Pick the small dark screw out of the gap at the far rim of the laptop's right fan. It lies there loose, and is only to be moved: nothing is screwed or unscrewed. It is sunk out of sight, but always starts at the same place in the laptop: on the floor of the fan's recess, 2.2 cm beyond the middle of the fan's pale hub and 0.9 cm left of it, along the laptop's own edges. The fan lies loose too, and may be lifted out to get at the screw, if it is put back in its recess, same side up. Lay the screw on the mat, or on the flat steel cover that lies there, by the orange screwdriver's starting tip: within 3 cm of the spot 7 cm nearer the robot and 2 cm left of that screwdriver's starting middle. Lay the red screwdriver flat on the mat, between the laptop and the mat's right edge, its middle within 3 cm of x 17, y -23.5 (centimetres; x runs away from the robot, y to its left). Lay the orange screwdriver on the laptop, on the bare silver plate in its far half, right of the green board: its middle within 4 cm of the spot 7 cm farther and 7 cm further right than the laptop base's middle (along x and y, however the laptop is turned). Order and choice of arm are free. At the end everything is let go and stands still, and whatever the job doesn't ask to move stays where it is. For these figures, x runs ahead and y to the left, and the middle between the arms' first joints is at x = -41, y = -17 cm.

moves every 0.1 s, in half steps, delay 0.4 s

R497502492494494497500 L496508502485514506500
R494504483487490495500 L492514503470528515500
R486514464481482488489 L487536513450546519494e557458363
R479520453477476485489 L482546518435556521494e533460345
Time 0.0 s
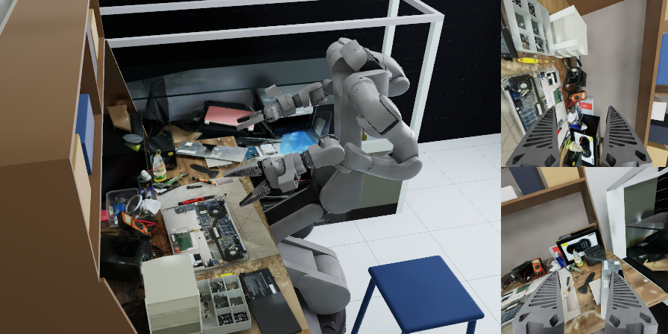C535 R487760709406532488498530596119e647728721 L480752576408538492462408497119e640749606

R469524438484472482485e391596573 L480558520423560520492
R463530432488470479492e362596585 L478560522422560518495
R454532429498468480486 L474558517422558516492
R447532430506468481492 L470554513422556516495
R446532428512470479487 L469550511424558516492
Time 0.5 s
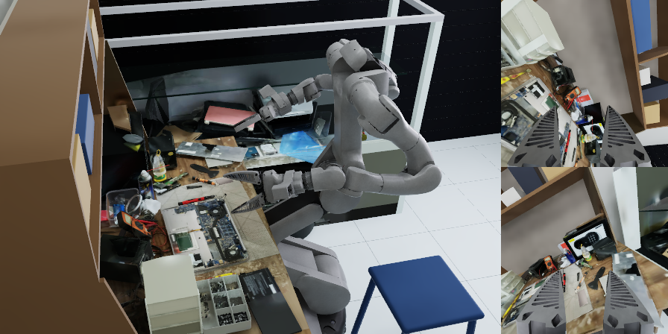C535 R482763701413538469489546588103e633740728 L475756578403522514488414550110e644743582

R445534434516472482492 L467546508424560518495
R442532437522474482487 L468546502426562518492
R442532441524474483492e312464562 L470544501428564518495
R435528447528476485488e311442552 L470540497430568518492
R422522455528482487492 L471534493431570521500
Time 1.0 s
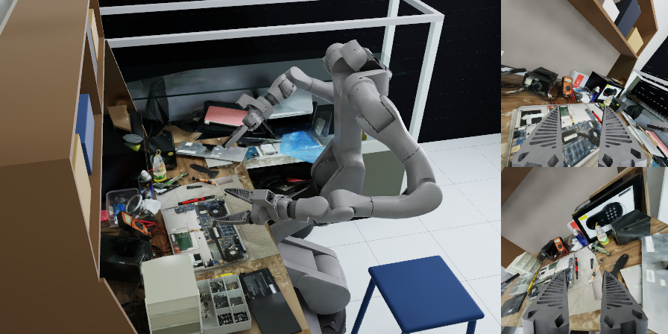C535 R471773682433556450477549584080e593754745 L469770584416529545535467588096e630735552

R416512457529484489488 L471526485433572523493
R417504451529486491492e323430466 L472518481437574523500
R428504442529484491487e328396473 L473508473439576525492
R417498451531492491492 L469494468441576528495
R411492452535496494488e336352440 L471486469445578526493e365458503
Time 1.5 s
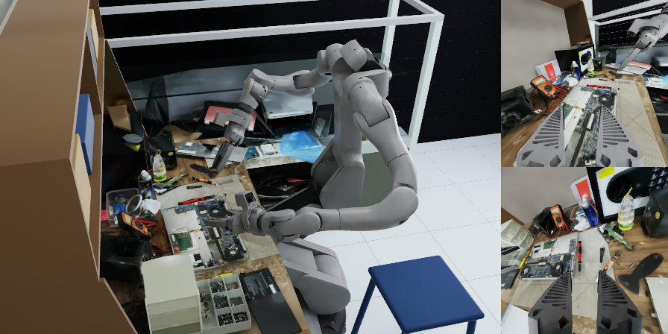C535 R461787665458578453468535588060e550745751 L467785589445552565582521553083e600723533

R412490444537498496493e345348405 L475482473445578524500e368446508
R419484447534502500490e373358394 L480474464441578524492
R425472448530504505495e406378387 L484466466441578522495
R441464453517504508495 L490462461440574518493e412380511
R468478464510502505500 L490454459438572515500
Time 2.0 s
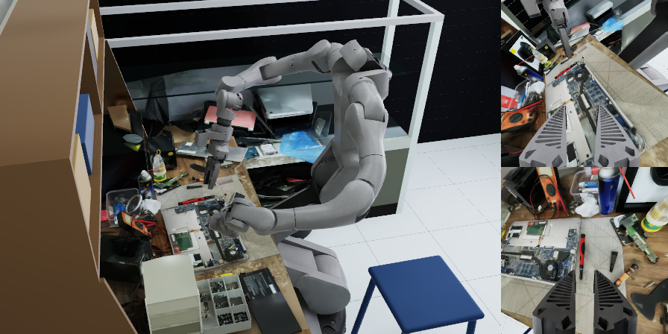C535 R454798651476593472460516590039e517725740 L472797585481580558587541472070e569711530

R490494485 L490448465444562514500
R495494491e489466493 L486446476452550513500
R494496497e490460501 L489460487467532508500
R489488493 L485468492477520508500
R491488491 L486480496489510505500
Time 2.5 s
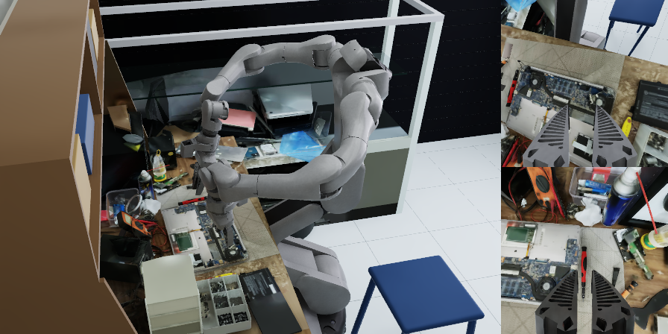C535 R445795643474596488461501592032e502707723 L479798575500599516546514412060e548691533

R498496496 L490488501
L496496500
hold
hold
hold
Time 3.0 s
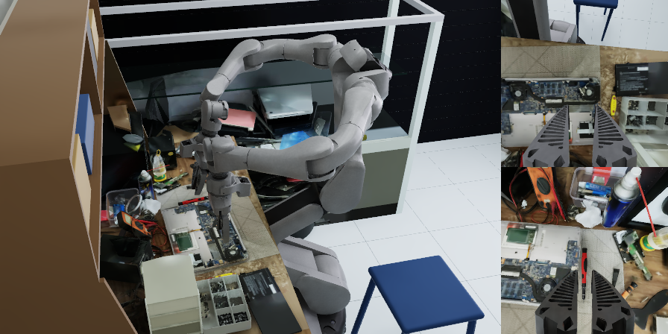C535 R444795643474596489461500592032e501702722 L478794572498600499530500405060e543680536

hold
hold
hold
R519504508
R540508518
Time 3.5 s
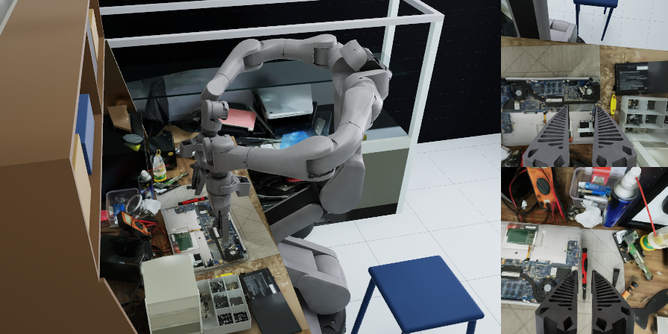C535 R444795643474596489462501592032e501702724 L478794571498600499530500405060e543680536

R551512530
R557514534e510478551
R541518527e504470535
R517508512
R502512504
R500520504
R498522502e495474493
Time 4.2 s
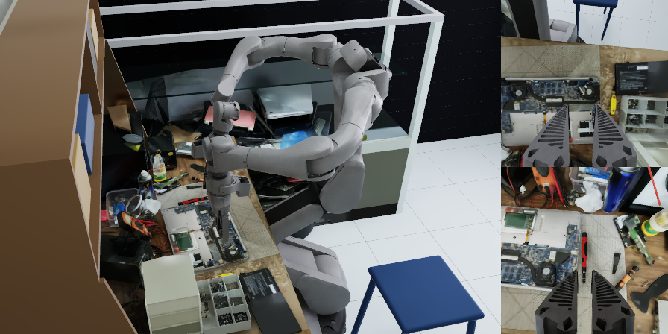C535 R457799648474596489462500592032e503701731 L478794571498600499530500405060e543679536

R498518502e491464491
R487500495
R490504495
R496512500e495480489
R498514500e493474487
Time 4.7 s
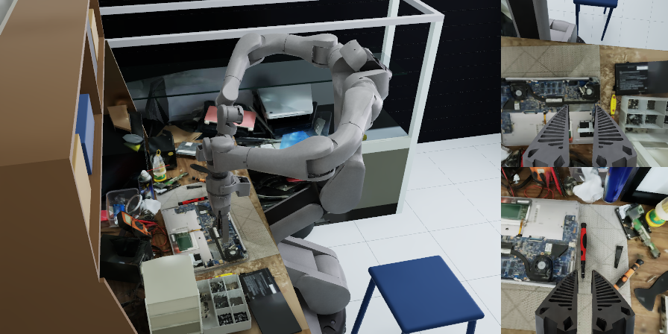C535 R458803650475596489462501592032e502698732 L478794571498600499530500405060e543679536

R490498495
R492496495
hold
hold
hold
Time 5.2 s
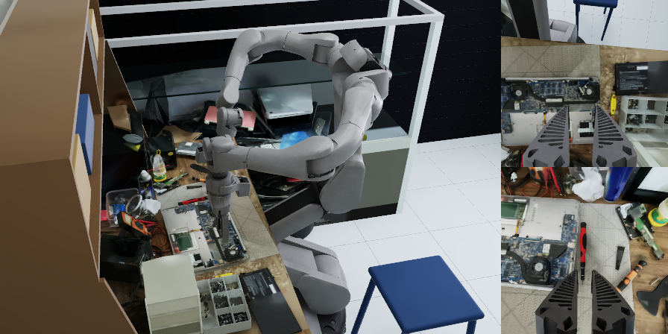C535 R457805649474596488462501592032e501693730 L478794571498600499530500405060e543679536

R500500500500500500495
R500500500500500500495
R500500500500500500492
R500500500500500500492
R500500500500500500492
R500500500500500500492
R500500500500500500492
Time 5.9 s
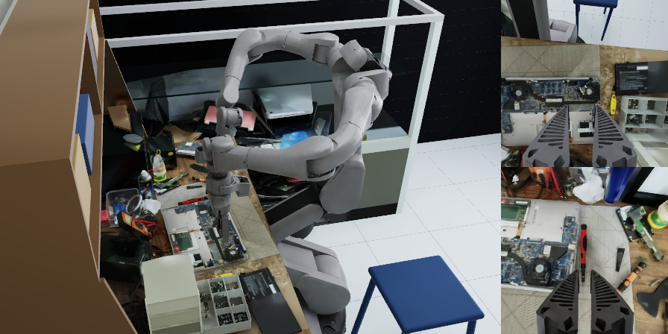C535 R457805649474596488462501592025e501693730 L478794571498600499530500405060e543679536

R500500500500500500494
R500500500500500500495
R500500500500500500495
R500500500500500500495
R500500500500500500495
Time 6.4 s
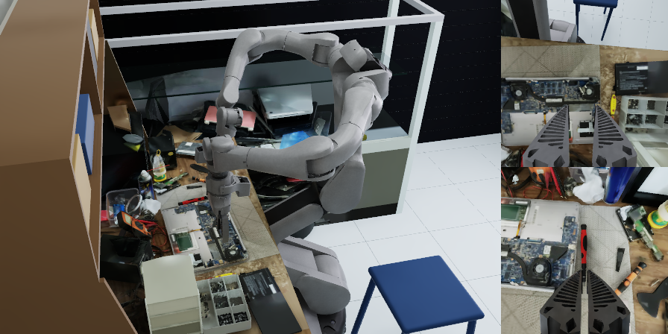C535 R457805649474596488462501592009e501693730 L478794571498600499530500405060e543679536

R500500500500500500495
R498476502500500500506
R498454502
R480456532
R469470561e510460537
R473500561e511474529
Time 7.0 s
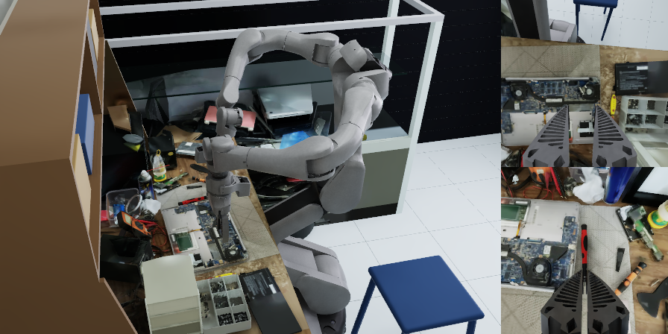C535 R457804649474596488462501593007e501691731 L478794571498600499530500405060e543679536

R475516544
R493528523
R504532515
R509526507
R508520505
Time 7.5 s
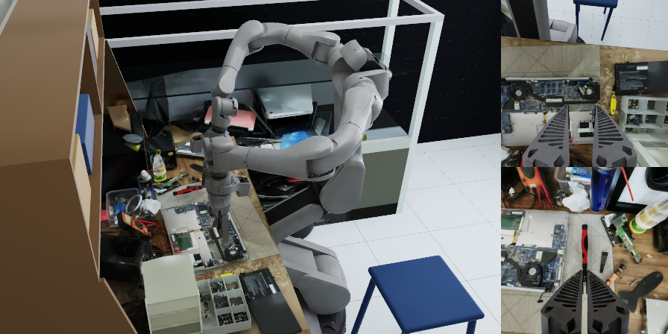C535 R450799658473595488463501593007e502687735 L478794571498600499530500405060e543679536

R508512505
R506506505e498492498
R504504504e498492498
hold
hold
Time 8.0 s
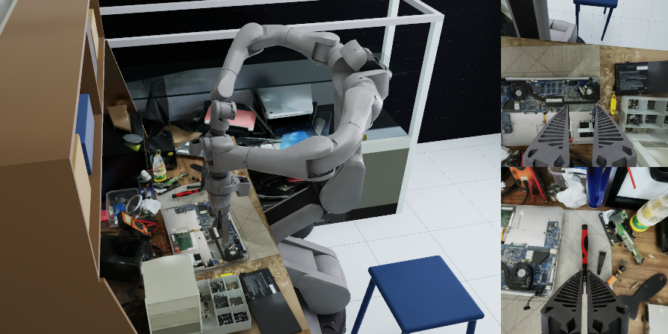C535 R451804659473596488463501593007e503688736 L478794571498600499530500405060e543679536

R500498498500500500520
R500496498500500500520
R500468498500500500514
R500438500
R500442514500520504500
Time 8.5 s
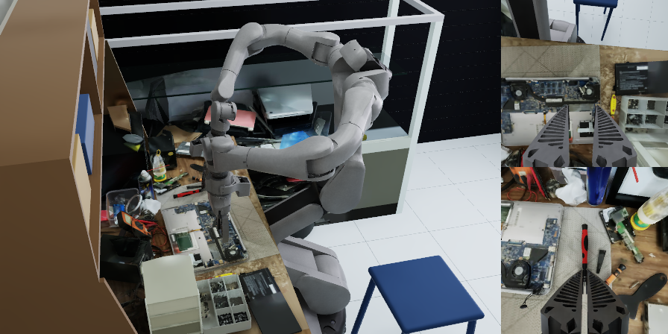C535 R451805660474596489462501593012e503687736 L478794571498600499530500405060e543679536

R505464529501538508500
R500484532500554514500
R501494530498558514500e500492500
R506504533499560512505e494492485
R500500534500558514505
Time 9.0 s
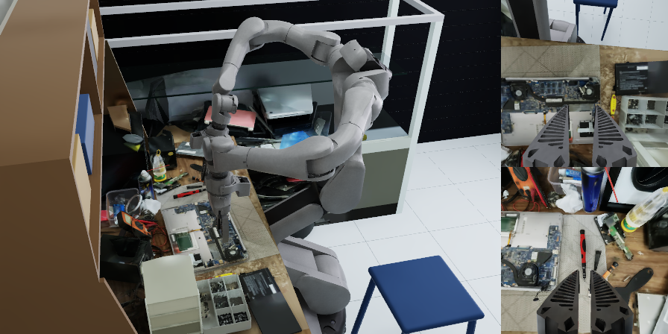C535 R452796662470595493475499597025e503683737 L478794571498600499530500405060e543679536

R503500528501550512500
R510508523499542508500e486492462
R504504517501528506500
R497498508501516506500
R502500504502508502500
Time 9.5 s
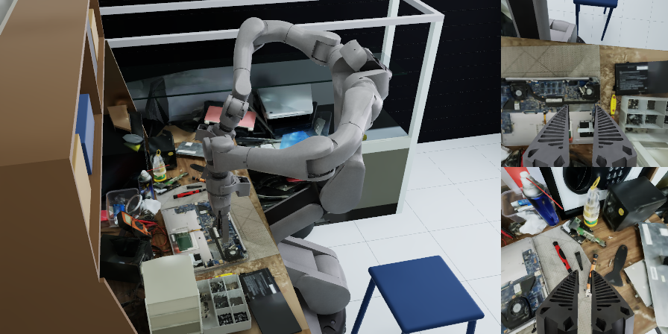C535 R453795671459591510525500597029e503683736 L478794571498600499530500405060e543679536

R506504501
R504504500
R502502502
R502502502
R502502502
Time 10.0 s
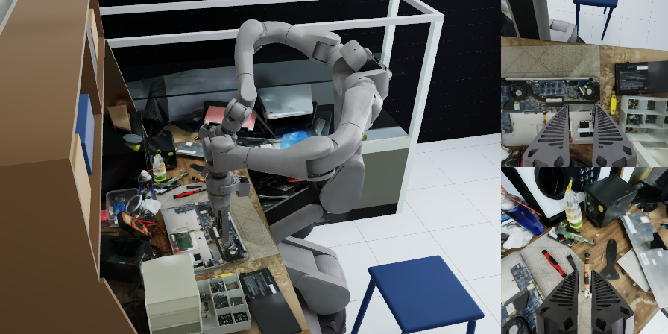C535 R453795673458589517538501592029e501683731 L478794571498600499530500405060e543679536

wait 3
R497516506500502500500
R495532510498504500500
R495542510
R495544508
R494534503
R496526500
R496514500
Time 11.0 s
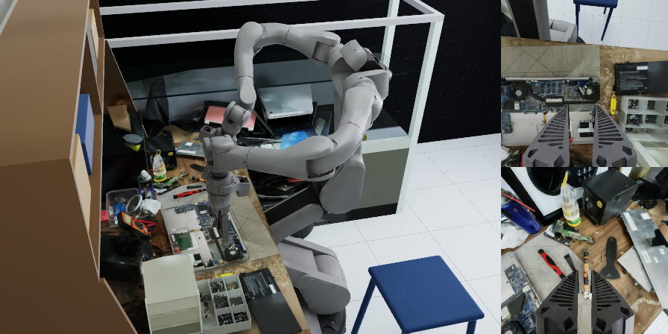C535 R453800674459590517540501591029e501685731 L478794571498600499530500405060e543679536

R496506500
R494500499
R494500499
R494500499
R494500499
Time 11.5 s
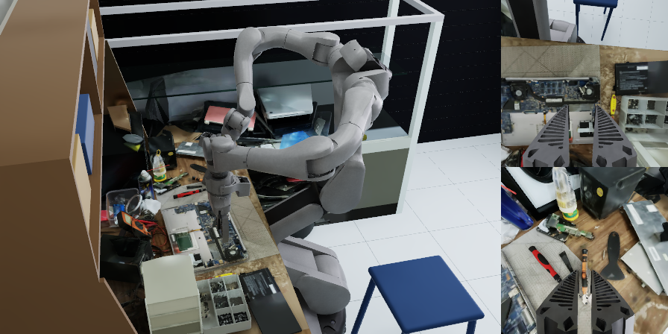C535 R453805675460590517541501591029e501689730 L478794571498600499530500405060e543679536

hold
hold
hold
hold
R500500500500500500495
R500500500500500500495
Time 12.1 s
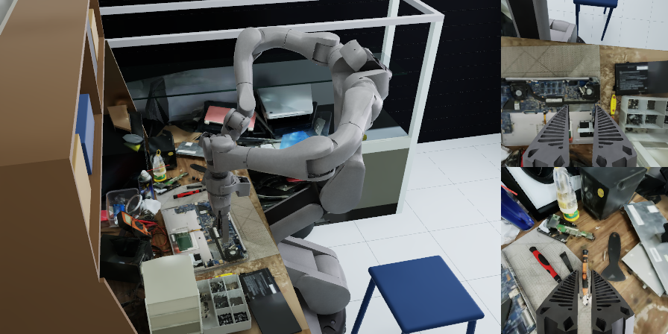C535 R453805675459590517540501592029e501689730 L478794571498600499530500404060e543679536

R500500500500500500492
R500500500500500500492
R500500500500500500492
R500500500500500500492
R500500500500500500493
R500500500500500500494
R500500500500500500495
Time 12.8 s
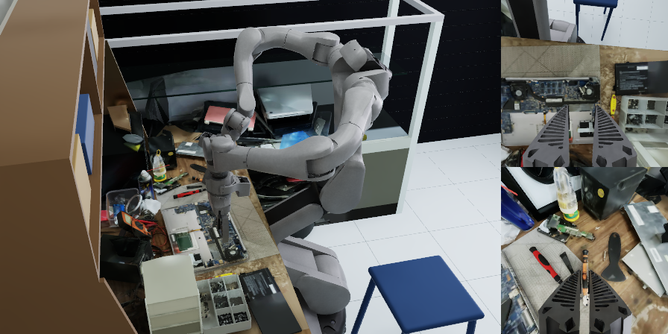C535 R453805675459590517540501592015e501689730 L478794571498600499530500404060e543679536

R500500500500500500495
R500470500500500500506 L502502502
R500440500 L502504504
R492430467500482500500 L503506506
R485438432500464500500 L503508506e493480505
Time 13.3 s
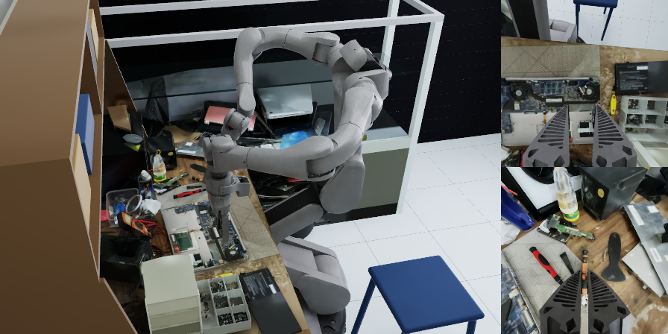C535 R453805675459590517540501592012e501688730 L478794571498600499530500404060e543679536

R481464399500446498500 L503510506e493474507
R474482385500438500500 L487494507
R477494381502434498500 L491496507
R481498381502434498500 L499504506
R481498381502436498500 L501506506e493478507
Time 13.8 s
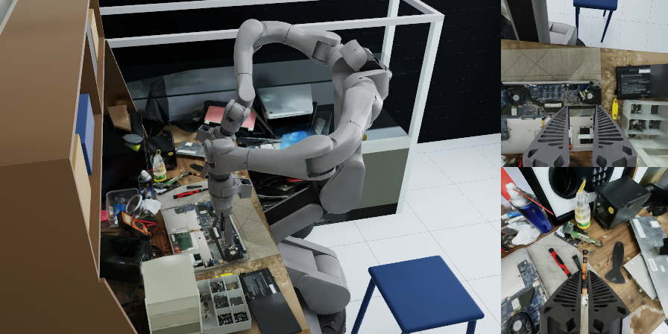C535 R449793664455589508522502598012e500681729 L480796573499600499529499404060e542678536

R483498383502436498500 L503508506e491472509
R485500384502434498500 L487494507
R488504386502434496500 L489496507
R493506401504442496500e498536429 L499504506
R495510417504450496500e502542430 L501506506e493482507
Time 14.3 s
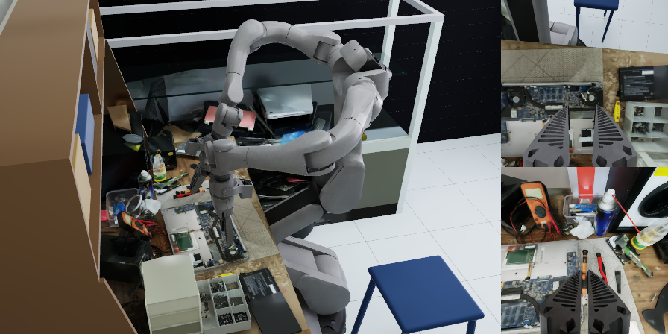C535 R440792635456588484468502595012e499680717 L481798574499600499530499404060e541675537

R505538454505470494500 L503508506e491478511
R511552477504486496500 L489496507
R515554496504494496500 L491498507
R514548504 L499506506
R511532507 L502506504
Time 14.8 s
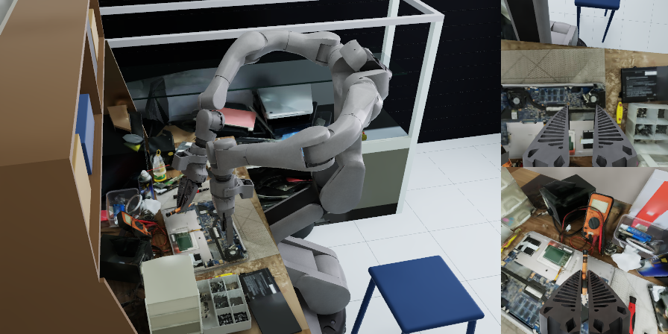C535 R434793610467588466430501571012e498686703 L481799576499600499530499404060e540672539

R510520505 L502504502e493482509
R506508503 Le493480509
R504504502 L488490501
R504504504 L492494501
R504504504
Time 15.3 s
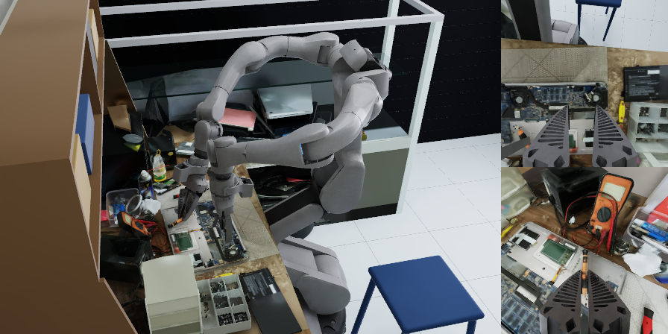C535 R435802609469589467428501570012e499692698 L482801577499600499530499404060e539670539

R504502502
hold
hold
hold
hold
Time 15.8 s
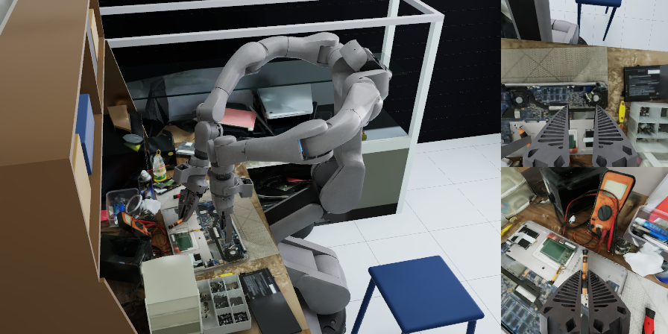C535 R435802609469589467428501569012e499692698 L481799577498600499529500404060e538668540

R500500502500500500516 L500500504
R500498502500500500516 L499502508
R506472503500500500511 L499502510
R510444503 L499502510
R519424532500504498500 L501502510e491486511
R525422567502508498500 L501502508e491482513
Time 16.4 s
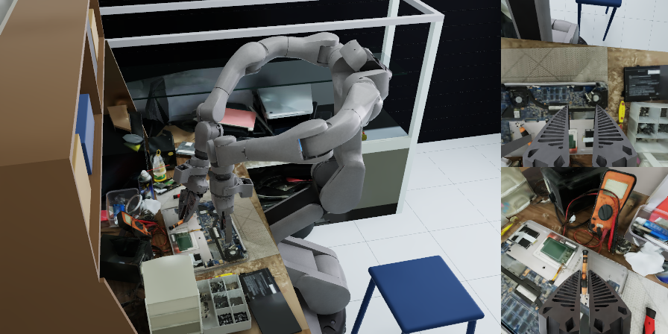C535 R436803609470589467428501569025e499690700 L480799577498600499530500405060e538668541

R523446603502512498500e501456605 L490496519
R517468617502514498500e507480615 L489496529
R514486630502516498500 L486502559
R514486626502516498500 L480504586
R510484628502516500500 L476508610
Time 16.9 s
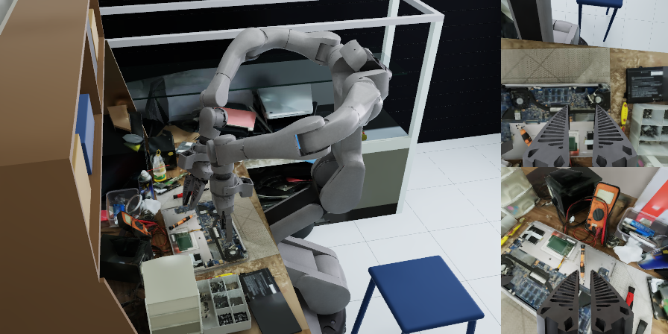C535 R442790621470591470430500572026e499681712 L480800580498600499530500405060e535667544

R508482626502516500500e541500605 L475510620498500500500
R508482626502516500500e547510604 L477510618e440496586
R520490631502516498500 L477510614e448496591
R526494634504514496500 L476506594
R522490633504514496500 L481506578500500500500
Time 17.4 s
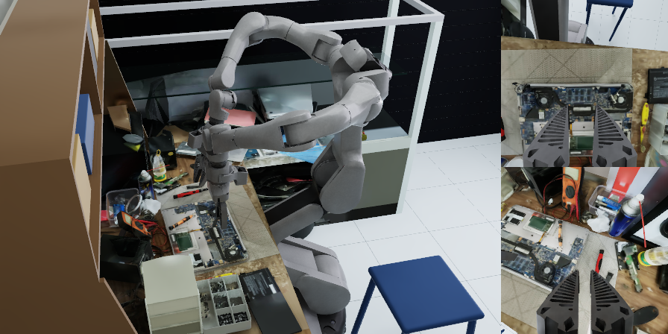C535 R447788653468592478440498580026e505677738 L474800601498600499531500405060e526666554

R518488631504514498500e572520580 L493518546
R520488629504514498500e576528575 L497526524
R520492609502512496500 L501528510e491502525
R518494593502510496500 L500528504e493498523
R513494564502508498500 L496514504
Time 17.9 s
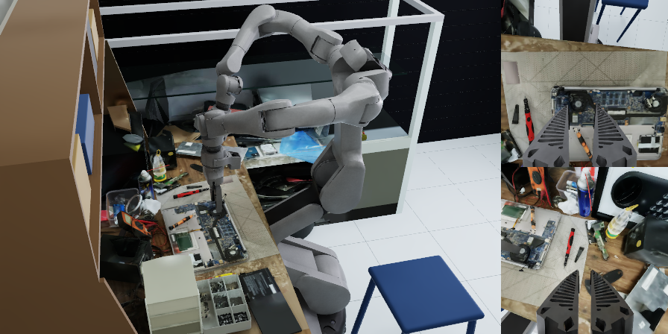C535 R452786685468593485450497586026e518679759 L470802622498600499532500405060e517667570

R510496541 L498508502
R506498523 L500504500
R505500509
R504500500
hold
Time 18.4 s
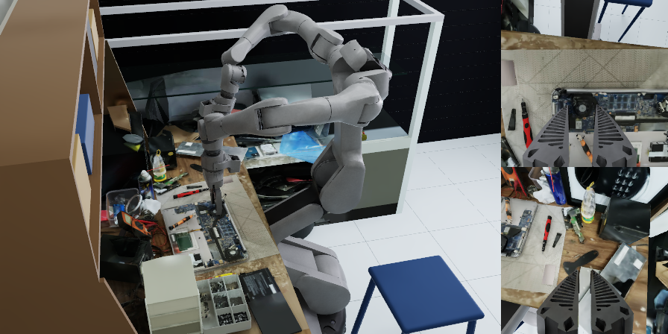C535 R455785705468594489457496590026e530683769 L469807624498600499531500405060e515668575

R504500500
R504500500
hold
hold
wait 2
L500504498
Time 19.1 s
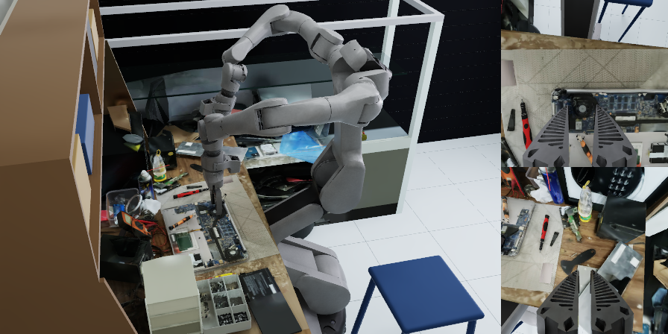C535 R455785706468594489457496590026e532683770 L470808624498600499531499405060e515669575

L500506498
L502508498
L502508498
L500508498
L500508500
L500506500
L500504500e499492510
L500504500e499492510
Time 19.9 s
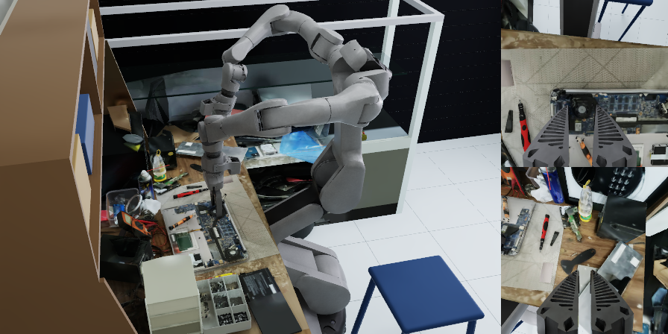C535 R455785706468594489457496590026e532683770 L470809623498600499531499405060e514669575

hold
hold
hold
L500502500500500500495
L500502500500500500495
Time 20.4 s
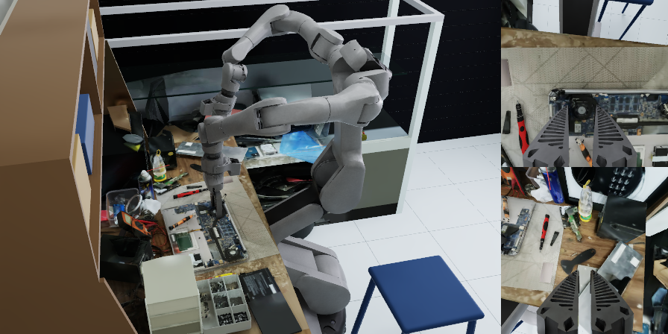C535 R456785706468594489457496590026e532683770 L470810623498600499531499405060e514669576

L502502498500498500495
L502502498500498500495
L502502498500500500495
L502502498500500500495
L502502498500500500495
L502500498500500500495
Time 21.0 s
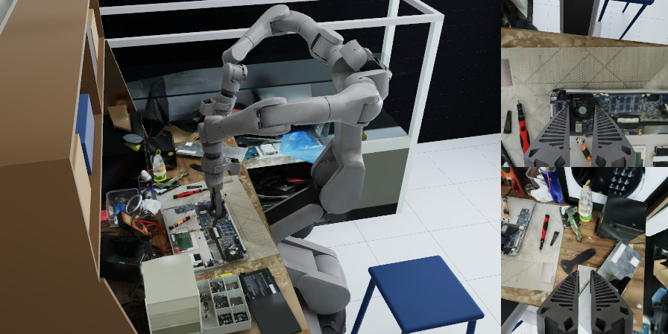C535 R456785706468594489457496590026e532683770 L469810624498600499532500405053e514669576

L502500498500500500495
L502500498500500500495
L502500498500500500508
hold
hold
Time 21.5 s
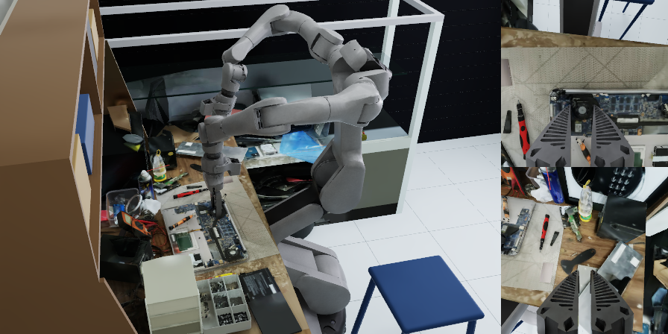C535 R456785706468594489457496590026e532683770 L469810623498600499531500405049e514669576

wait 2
L500492500
L500484500
L521478506
L543478511
L573484516
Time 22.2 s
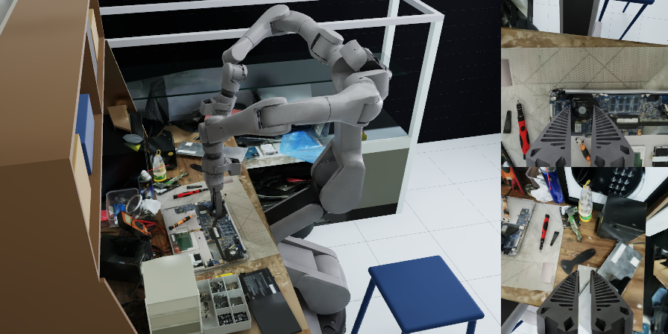C535 R456785706468594489457496590026e532683770 L470810623498600499531499405049e515668575

L593492518
L582502519
L561510515
L529520509
L508526505
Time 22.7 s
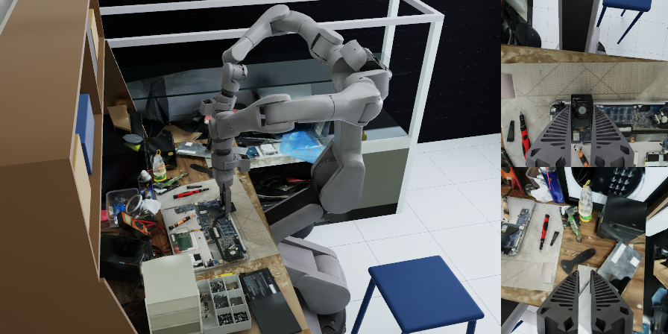C535 R456785706468594489457496590026e532683770 L484807625498600498531499405049e517664572

L500522502
L498516502
L496506502
L496502502
L496500502
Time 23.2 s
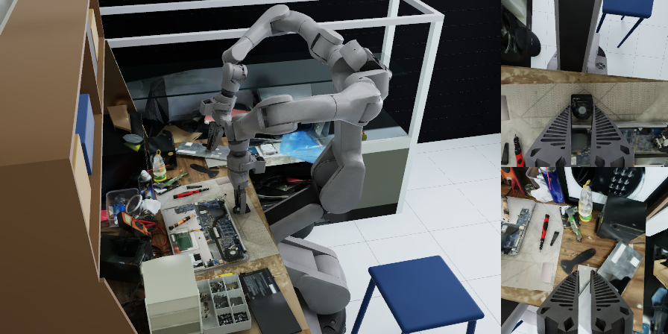C535 R456785706468594489457496590026e532683770 L492812627498600499531499405049e518664570

L496500502
L498500502
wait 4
L500498502500500500514
L500498502500500500510
L494476499
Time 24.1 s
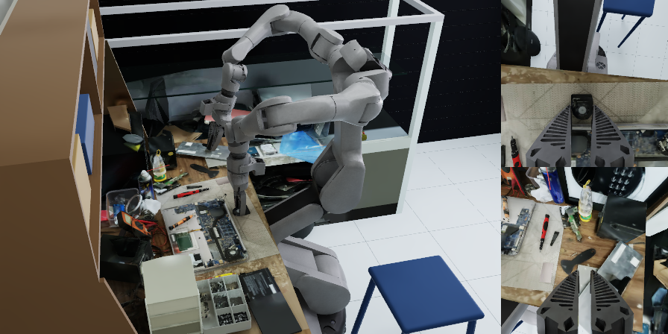C535 R456785706468594489457496590026e532683770 L491812627498600499532500405049e517665570

L488456497
L449466484500500500477
L412484472500500500477
L403496469500500500474
L414500473500500498487
L436504479500500498484
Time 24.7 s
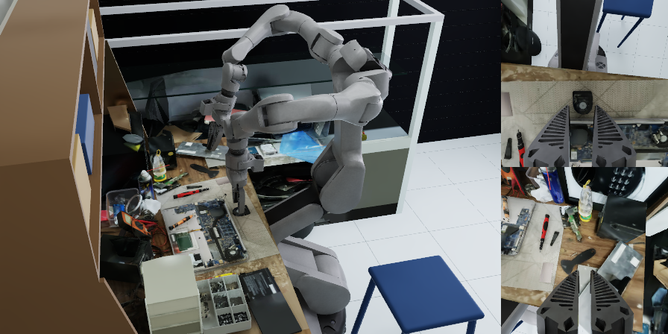C535 R456785706468594489457496590026e532683770 L487807626497600499531500405046e518664570

L453508485500500498494
L477516491
L494522497
L502514500
L502506500
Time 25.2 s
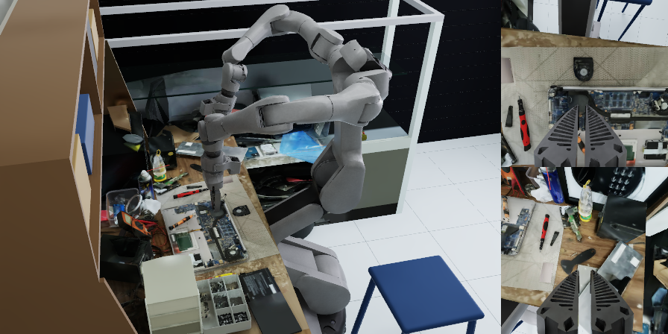C535 R456785706468594489457496590026e532683770 L467807620497600499532500405010e515667574

hold
hold
hold
hold
hold
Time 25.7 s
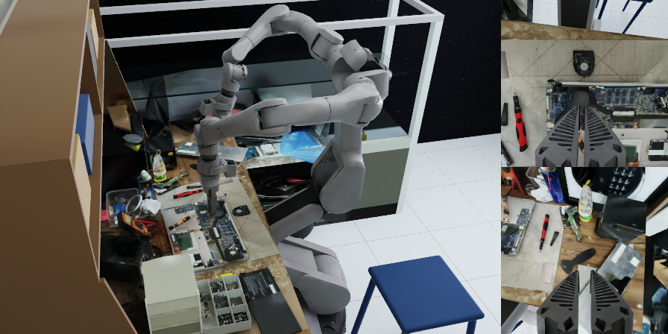C535 R456785706468594489457496590026e532683770 L466810620498600499532500405010e514669576

hold
L502504500
L502506500
L500506500
L498506500
L496504498
L494502497
L496502498
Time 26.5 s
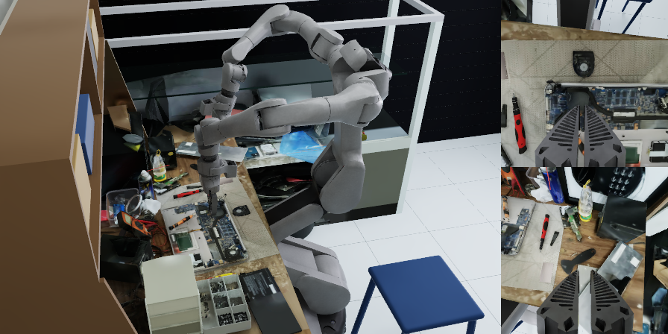C535 R456785706468594489457496590026e532683770 L466810620498600499532500405010e514670576

hold
hold
L500502500
hold
L500504500
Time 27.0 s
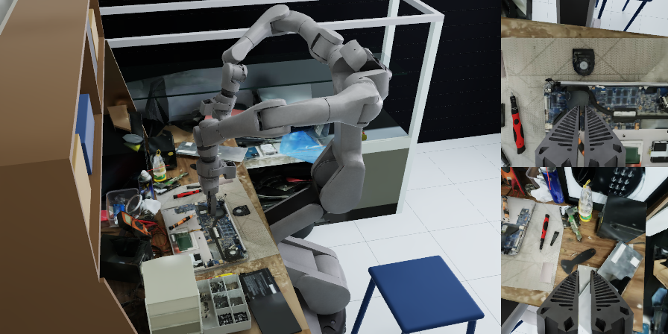C535 R456785706468594489457496590026e532683770 L466811619498600499532500405010e514670576

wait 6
L500502500498500500495
L500502500498500500495
L500502498500500500495
hold
hold
hold
L500502498498500500507
hold
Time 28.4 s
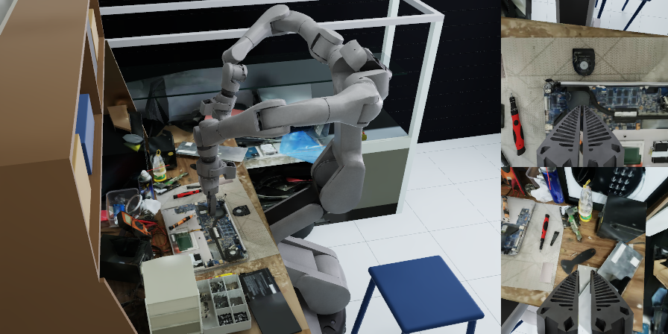C535 R456785706468594489457496590026e532683770 L466812620498600499531500405003e514671577

hold
hold
hold
L500484500
L500466500
L492464539
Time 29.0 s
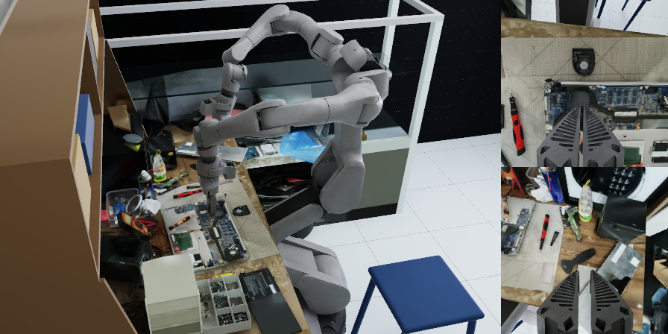C535 R456785706468594489457496590026e532683770 L466812620498600498531499405003e513670578

L483470579
L480486610
L484498625
L506502631
L528502630
L547502622
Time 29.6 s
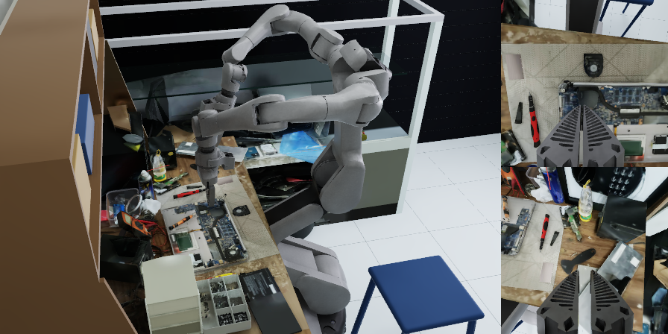C535 R456785706468594489457496590026e532683770 L463805631498600498532499405003e513669585

L556502613e508488571
L551514586e509492561
L531524562
L517530532
L509532511
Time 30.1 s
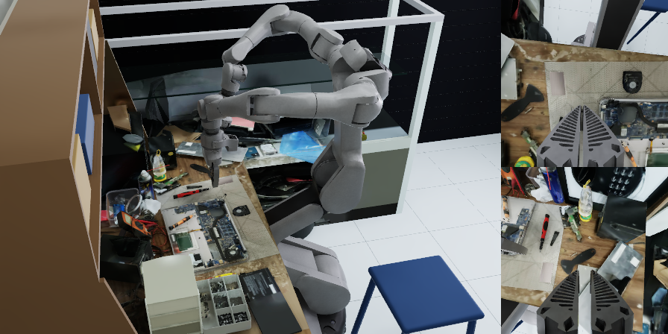C535 R456785706468594489457496590026e532683770 L470806661499600498532499405003e511673603

L500522502
L500514502
L500506502e503494508
Le503492508
L498496504
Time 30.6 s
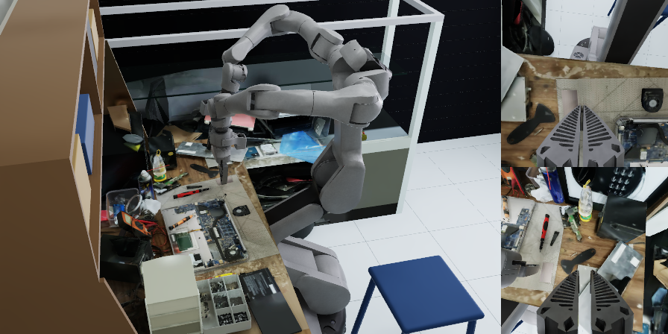C535 R456785706468594489457496590026e532683770 L474812669498600498531499405003e512675611

L500496504
hold
hold
L500498502502500500514
L500498502502500500511
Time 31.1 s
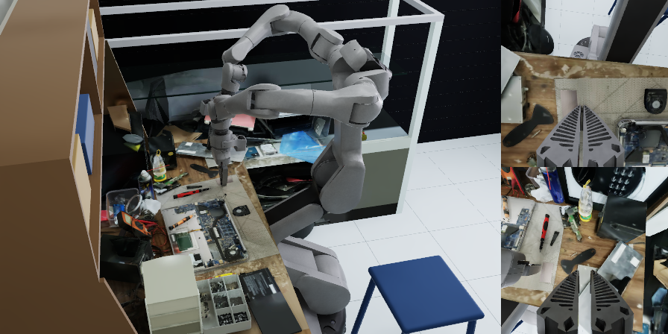C535 R456785706468594489457496590026e532683770 L474813669498600498531499405003e512675612

L500474500500500500507
L500452500
L518454462
L539468424
L550484397
L548490389
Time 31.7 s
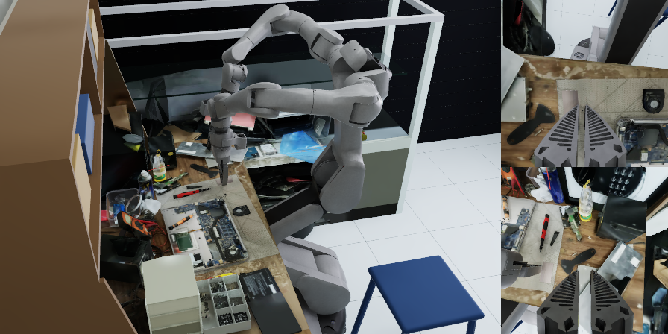C535 R456785706468594489457496590026e532683770 L475809669498600498531499405013e513671608

L541494384500498502523
L535494385502498502523
L525494400502498502532
L518494413500498502521
L509504441500498502519
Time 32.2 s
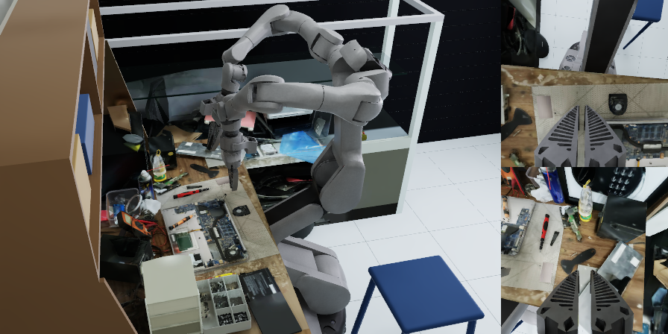C535 R456785706468594489457496590026e532683770 L487806646499600498531498405021e514660592

L506512462502500500510
L504520484502500500505
L502524496
L502518500
L500510498
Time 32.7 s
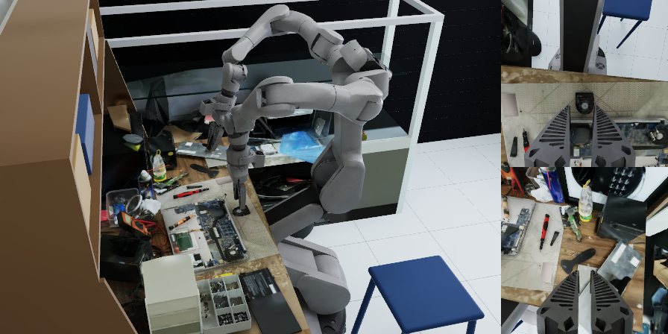C535 R456785706468594489457496590026e532683770 L491806627498600498532499405059e518655578

L498504498
L498502498
hold
hold
hold
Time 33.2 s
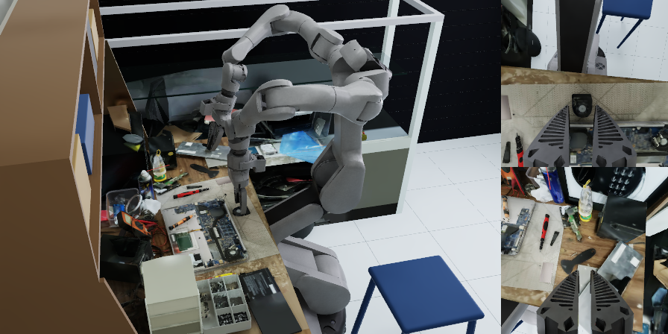C535 R456785706468594489457496590026e532683770 L492809627498600499532499405059e518657577

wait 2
L498506500
L498512498
L498514498
L500512500
L498510500
L498508500
L498506500
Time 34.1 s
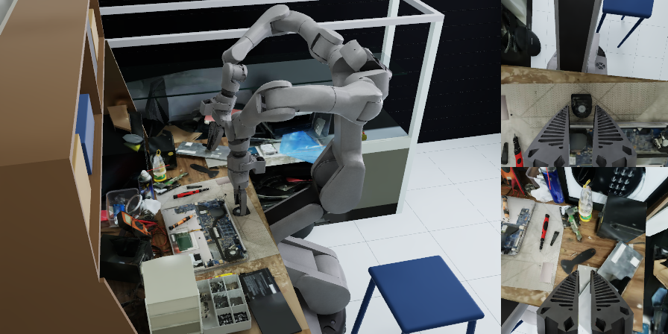C535 R456785706468594489457496590026e532683770 L492811627498600499532499405059e517657577

L498504500
hold
hold
L498502500500500500495
L498502500500500500495
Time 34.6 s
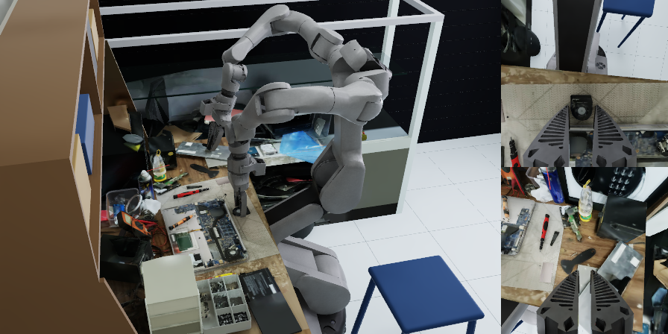C535 R456785706468594489457496590026e532683770 L492813627498600499532499405059e517659577

L500500500500500500495
L502500500500500500495
L502500500500500500495
L500500500500500500495
L500500500500500500495
L500500500500500500495
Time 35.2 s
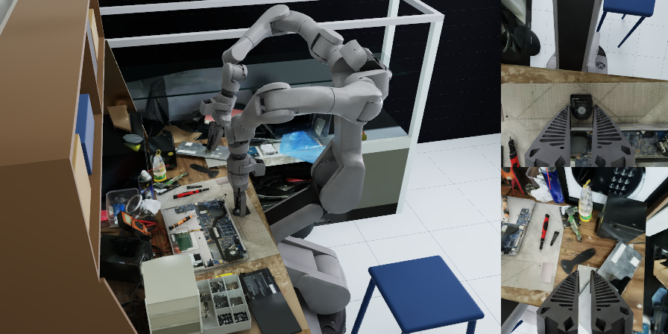C535 R456785706468594489457496590026e532683770 L492813627498600499532499405051e517659577

L500500500500500500508
hold
hold
hold
L498478500
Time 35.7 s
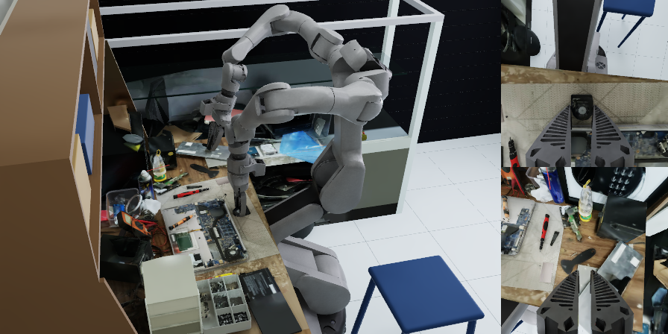C535 R456785706468594489457496590026e532683770 L492813627498600499532499405049e517659577

L496456500
L466460496
L437478491
L421492489
L423498490
L437502491500502498500
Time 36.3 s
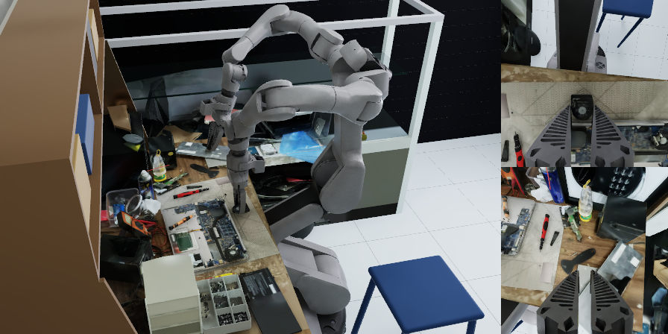C535 R456785706468594489457496590026e532683770 L489808626497600498532499405049e517657577

L451502493
L472510497
L488516501
L500512504
L502504504
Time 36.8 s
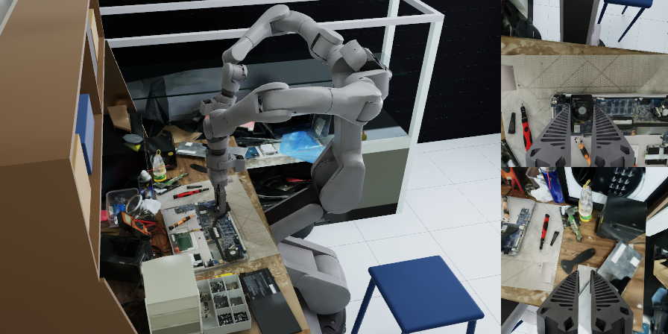C535 R456785706468594489457496590026e532683770 L471807623497600498531499405049e515660580

hold
hold
hold
hold
hold
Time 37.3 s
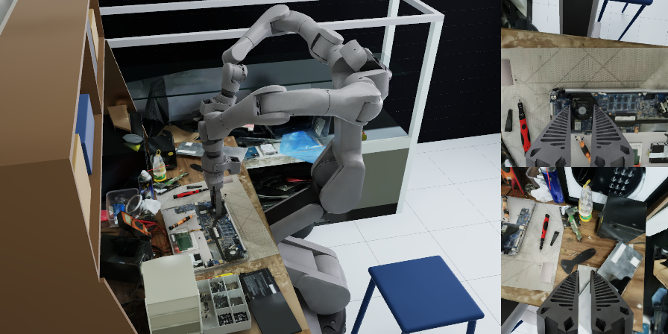C535 R456785706468594489457496590026e532683770 L469809623498600498531499405049e514663582

hold
L500504500
L500508500
L500508500
L500508500
L500506498
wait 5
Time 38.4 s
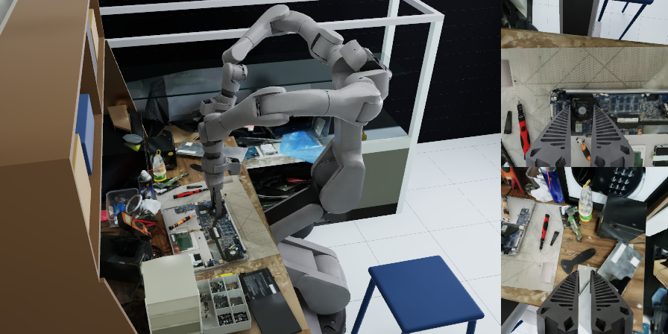C535 R456785706468594489457496590026e532683770 L470810623498600499531499405049e514664582

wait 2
L500498500500500500514
L500498500500500500510
L498480498500500500506
L498460496
L492446479
L484442462
L480448458
L482454460
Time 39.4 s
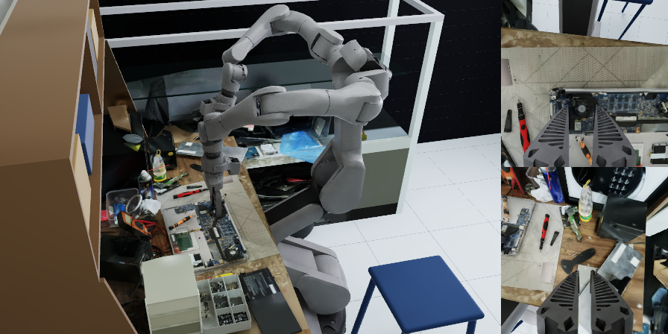C535 R456785706468594489457496590026e532683770 L469807622498600498531499405059e515662581

L489468473
L492478481
L499488492
L500494498
L502496500
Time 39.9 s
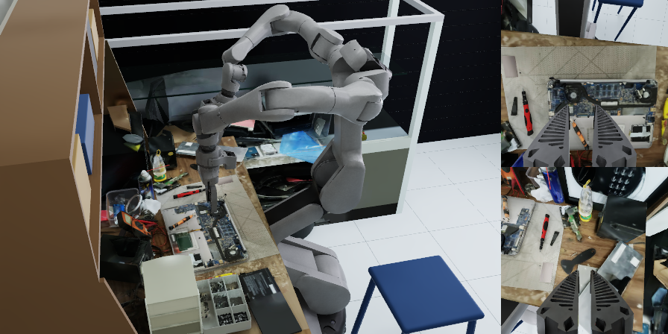C535 R456785706468594489457496590026e532683770 L465796614497600498531499405059e517657576

L504498502
hold
hold
hold
hold
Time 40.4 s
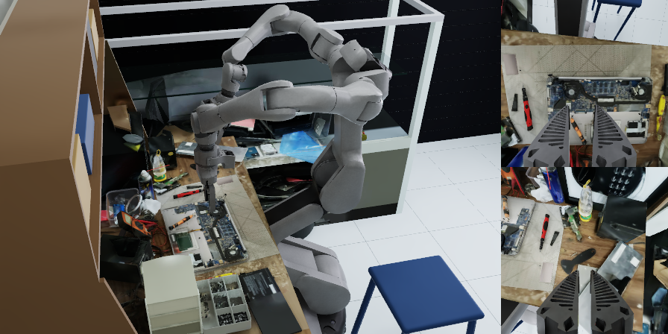C535 R456785706468594489457496590026e532683770 L465795612497600498531499405059e518656575

hold
hold
hold
hold
hold
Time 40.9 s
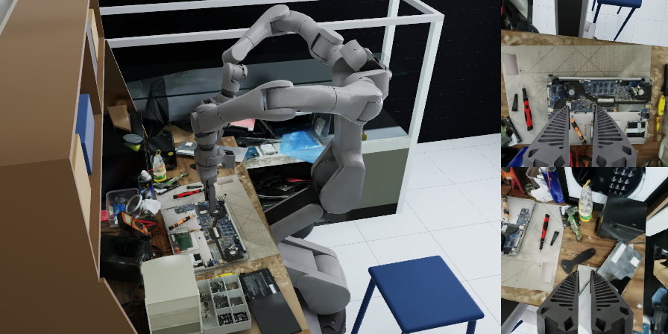C535 R456785706468594489457496590026e532683770 L465795613498600498531499405059e518656575

hold
hold
hold
hold
hold
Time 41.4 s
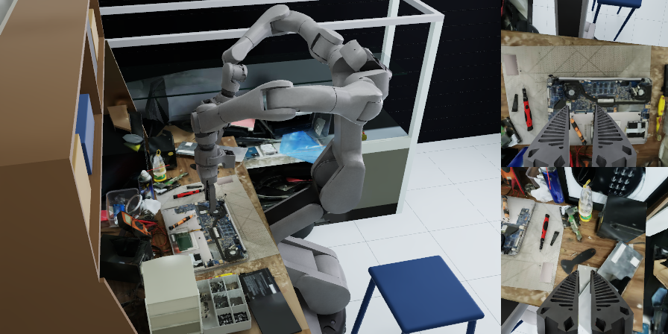C535 R456785706468594489457496590026e532683770 L465795613498600498531499405059e518656575

done
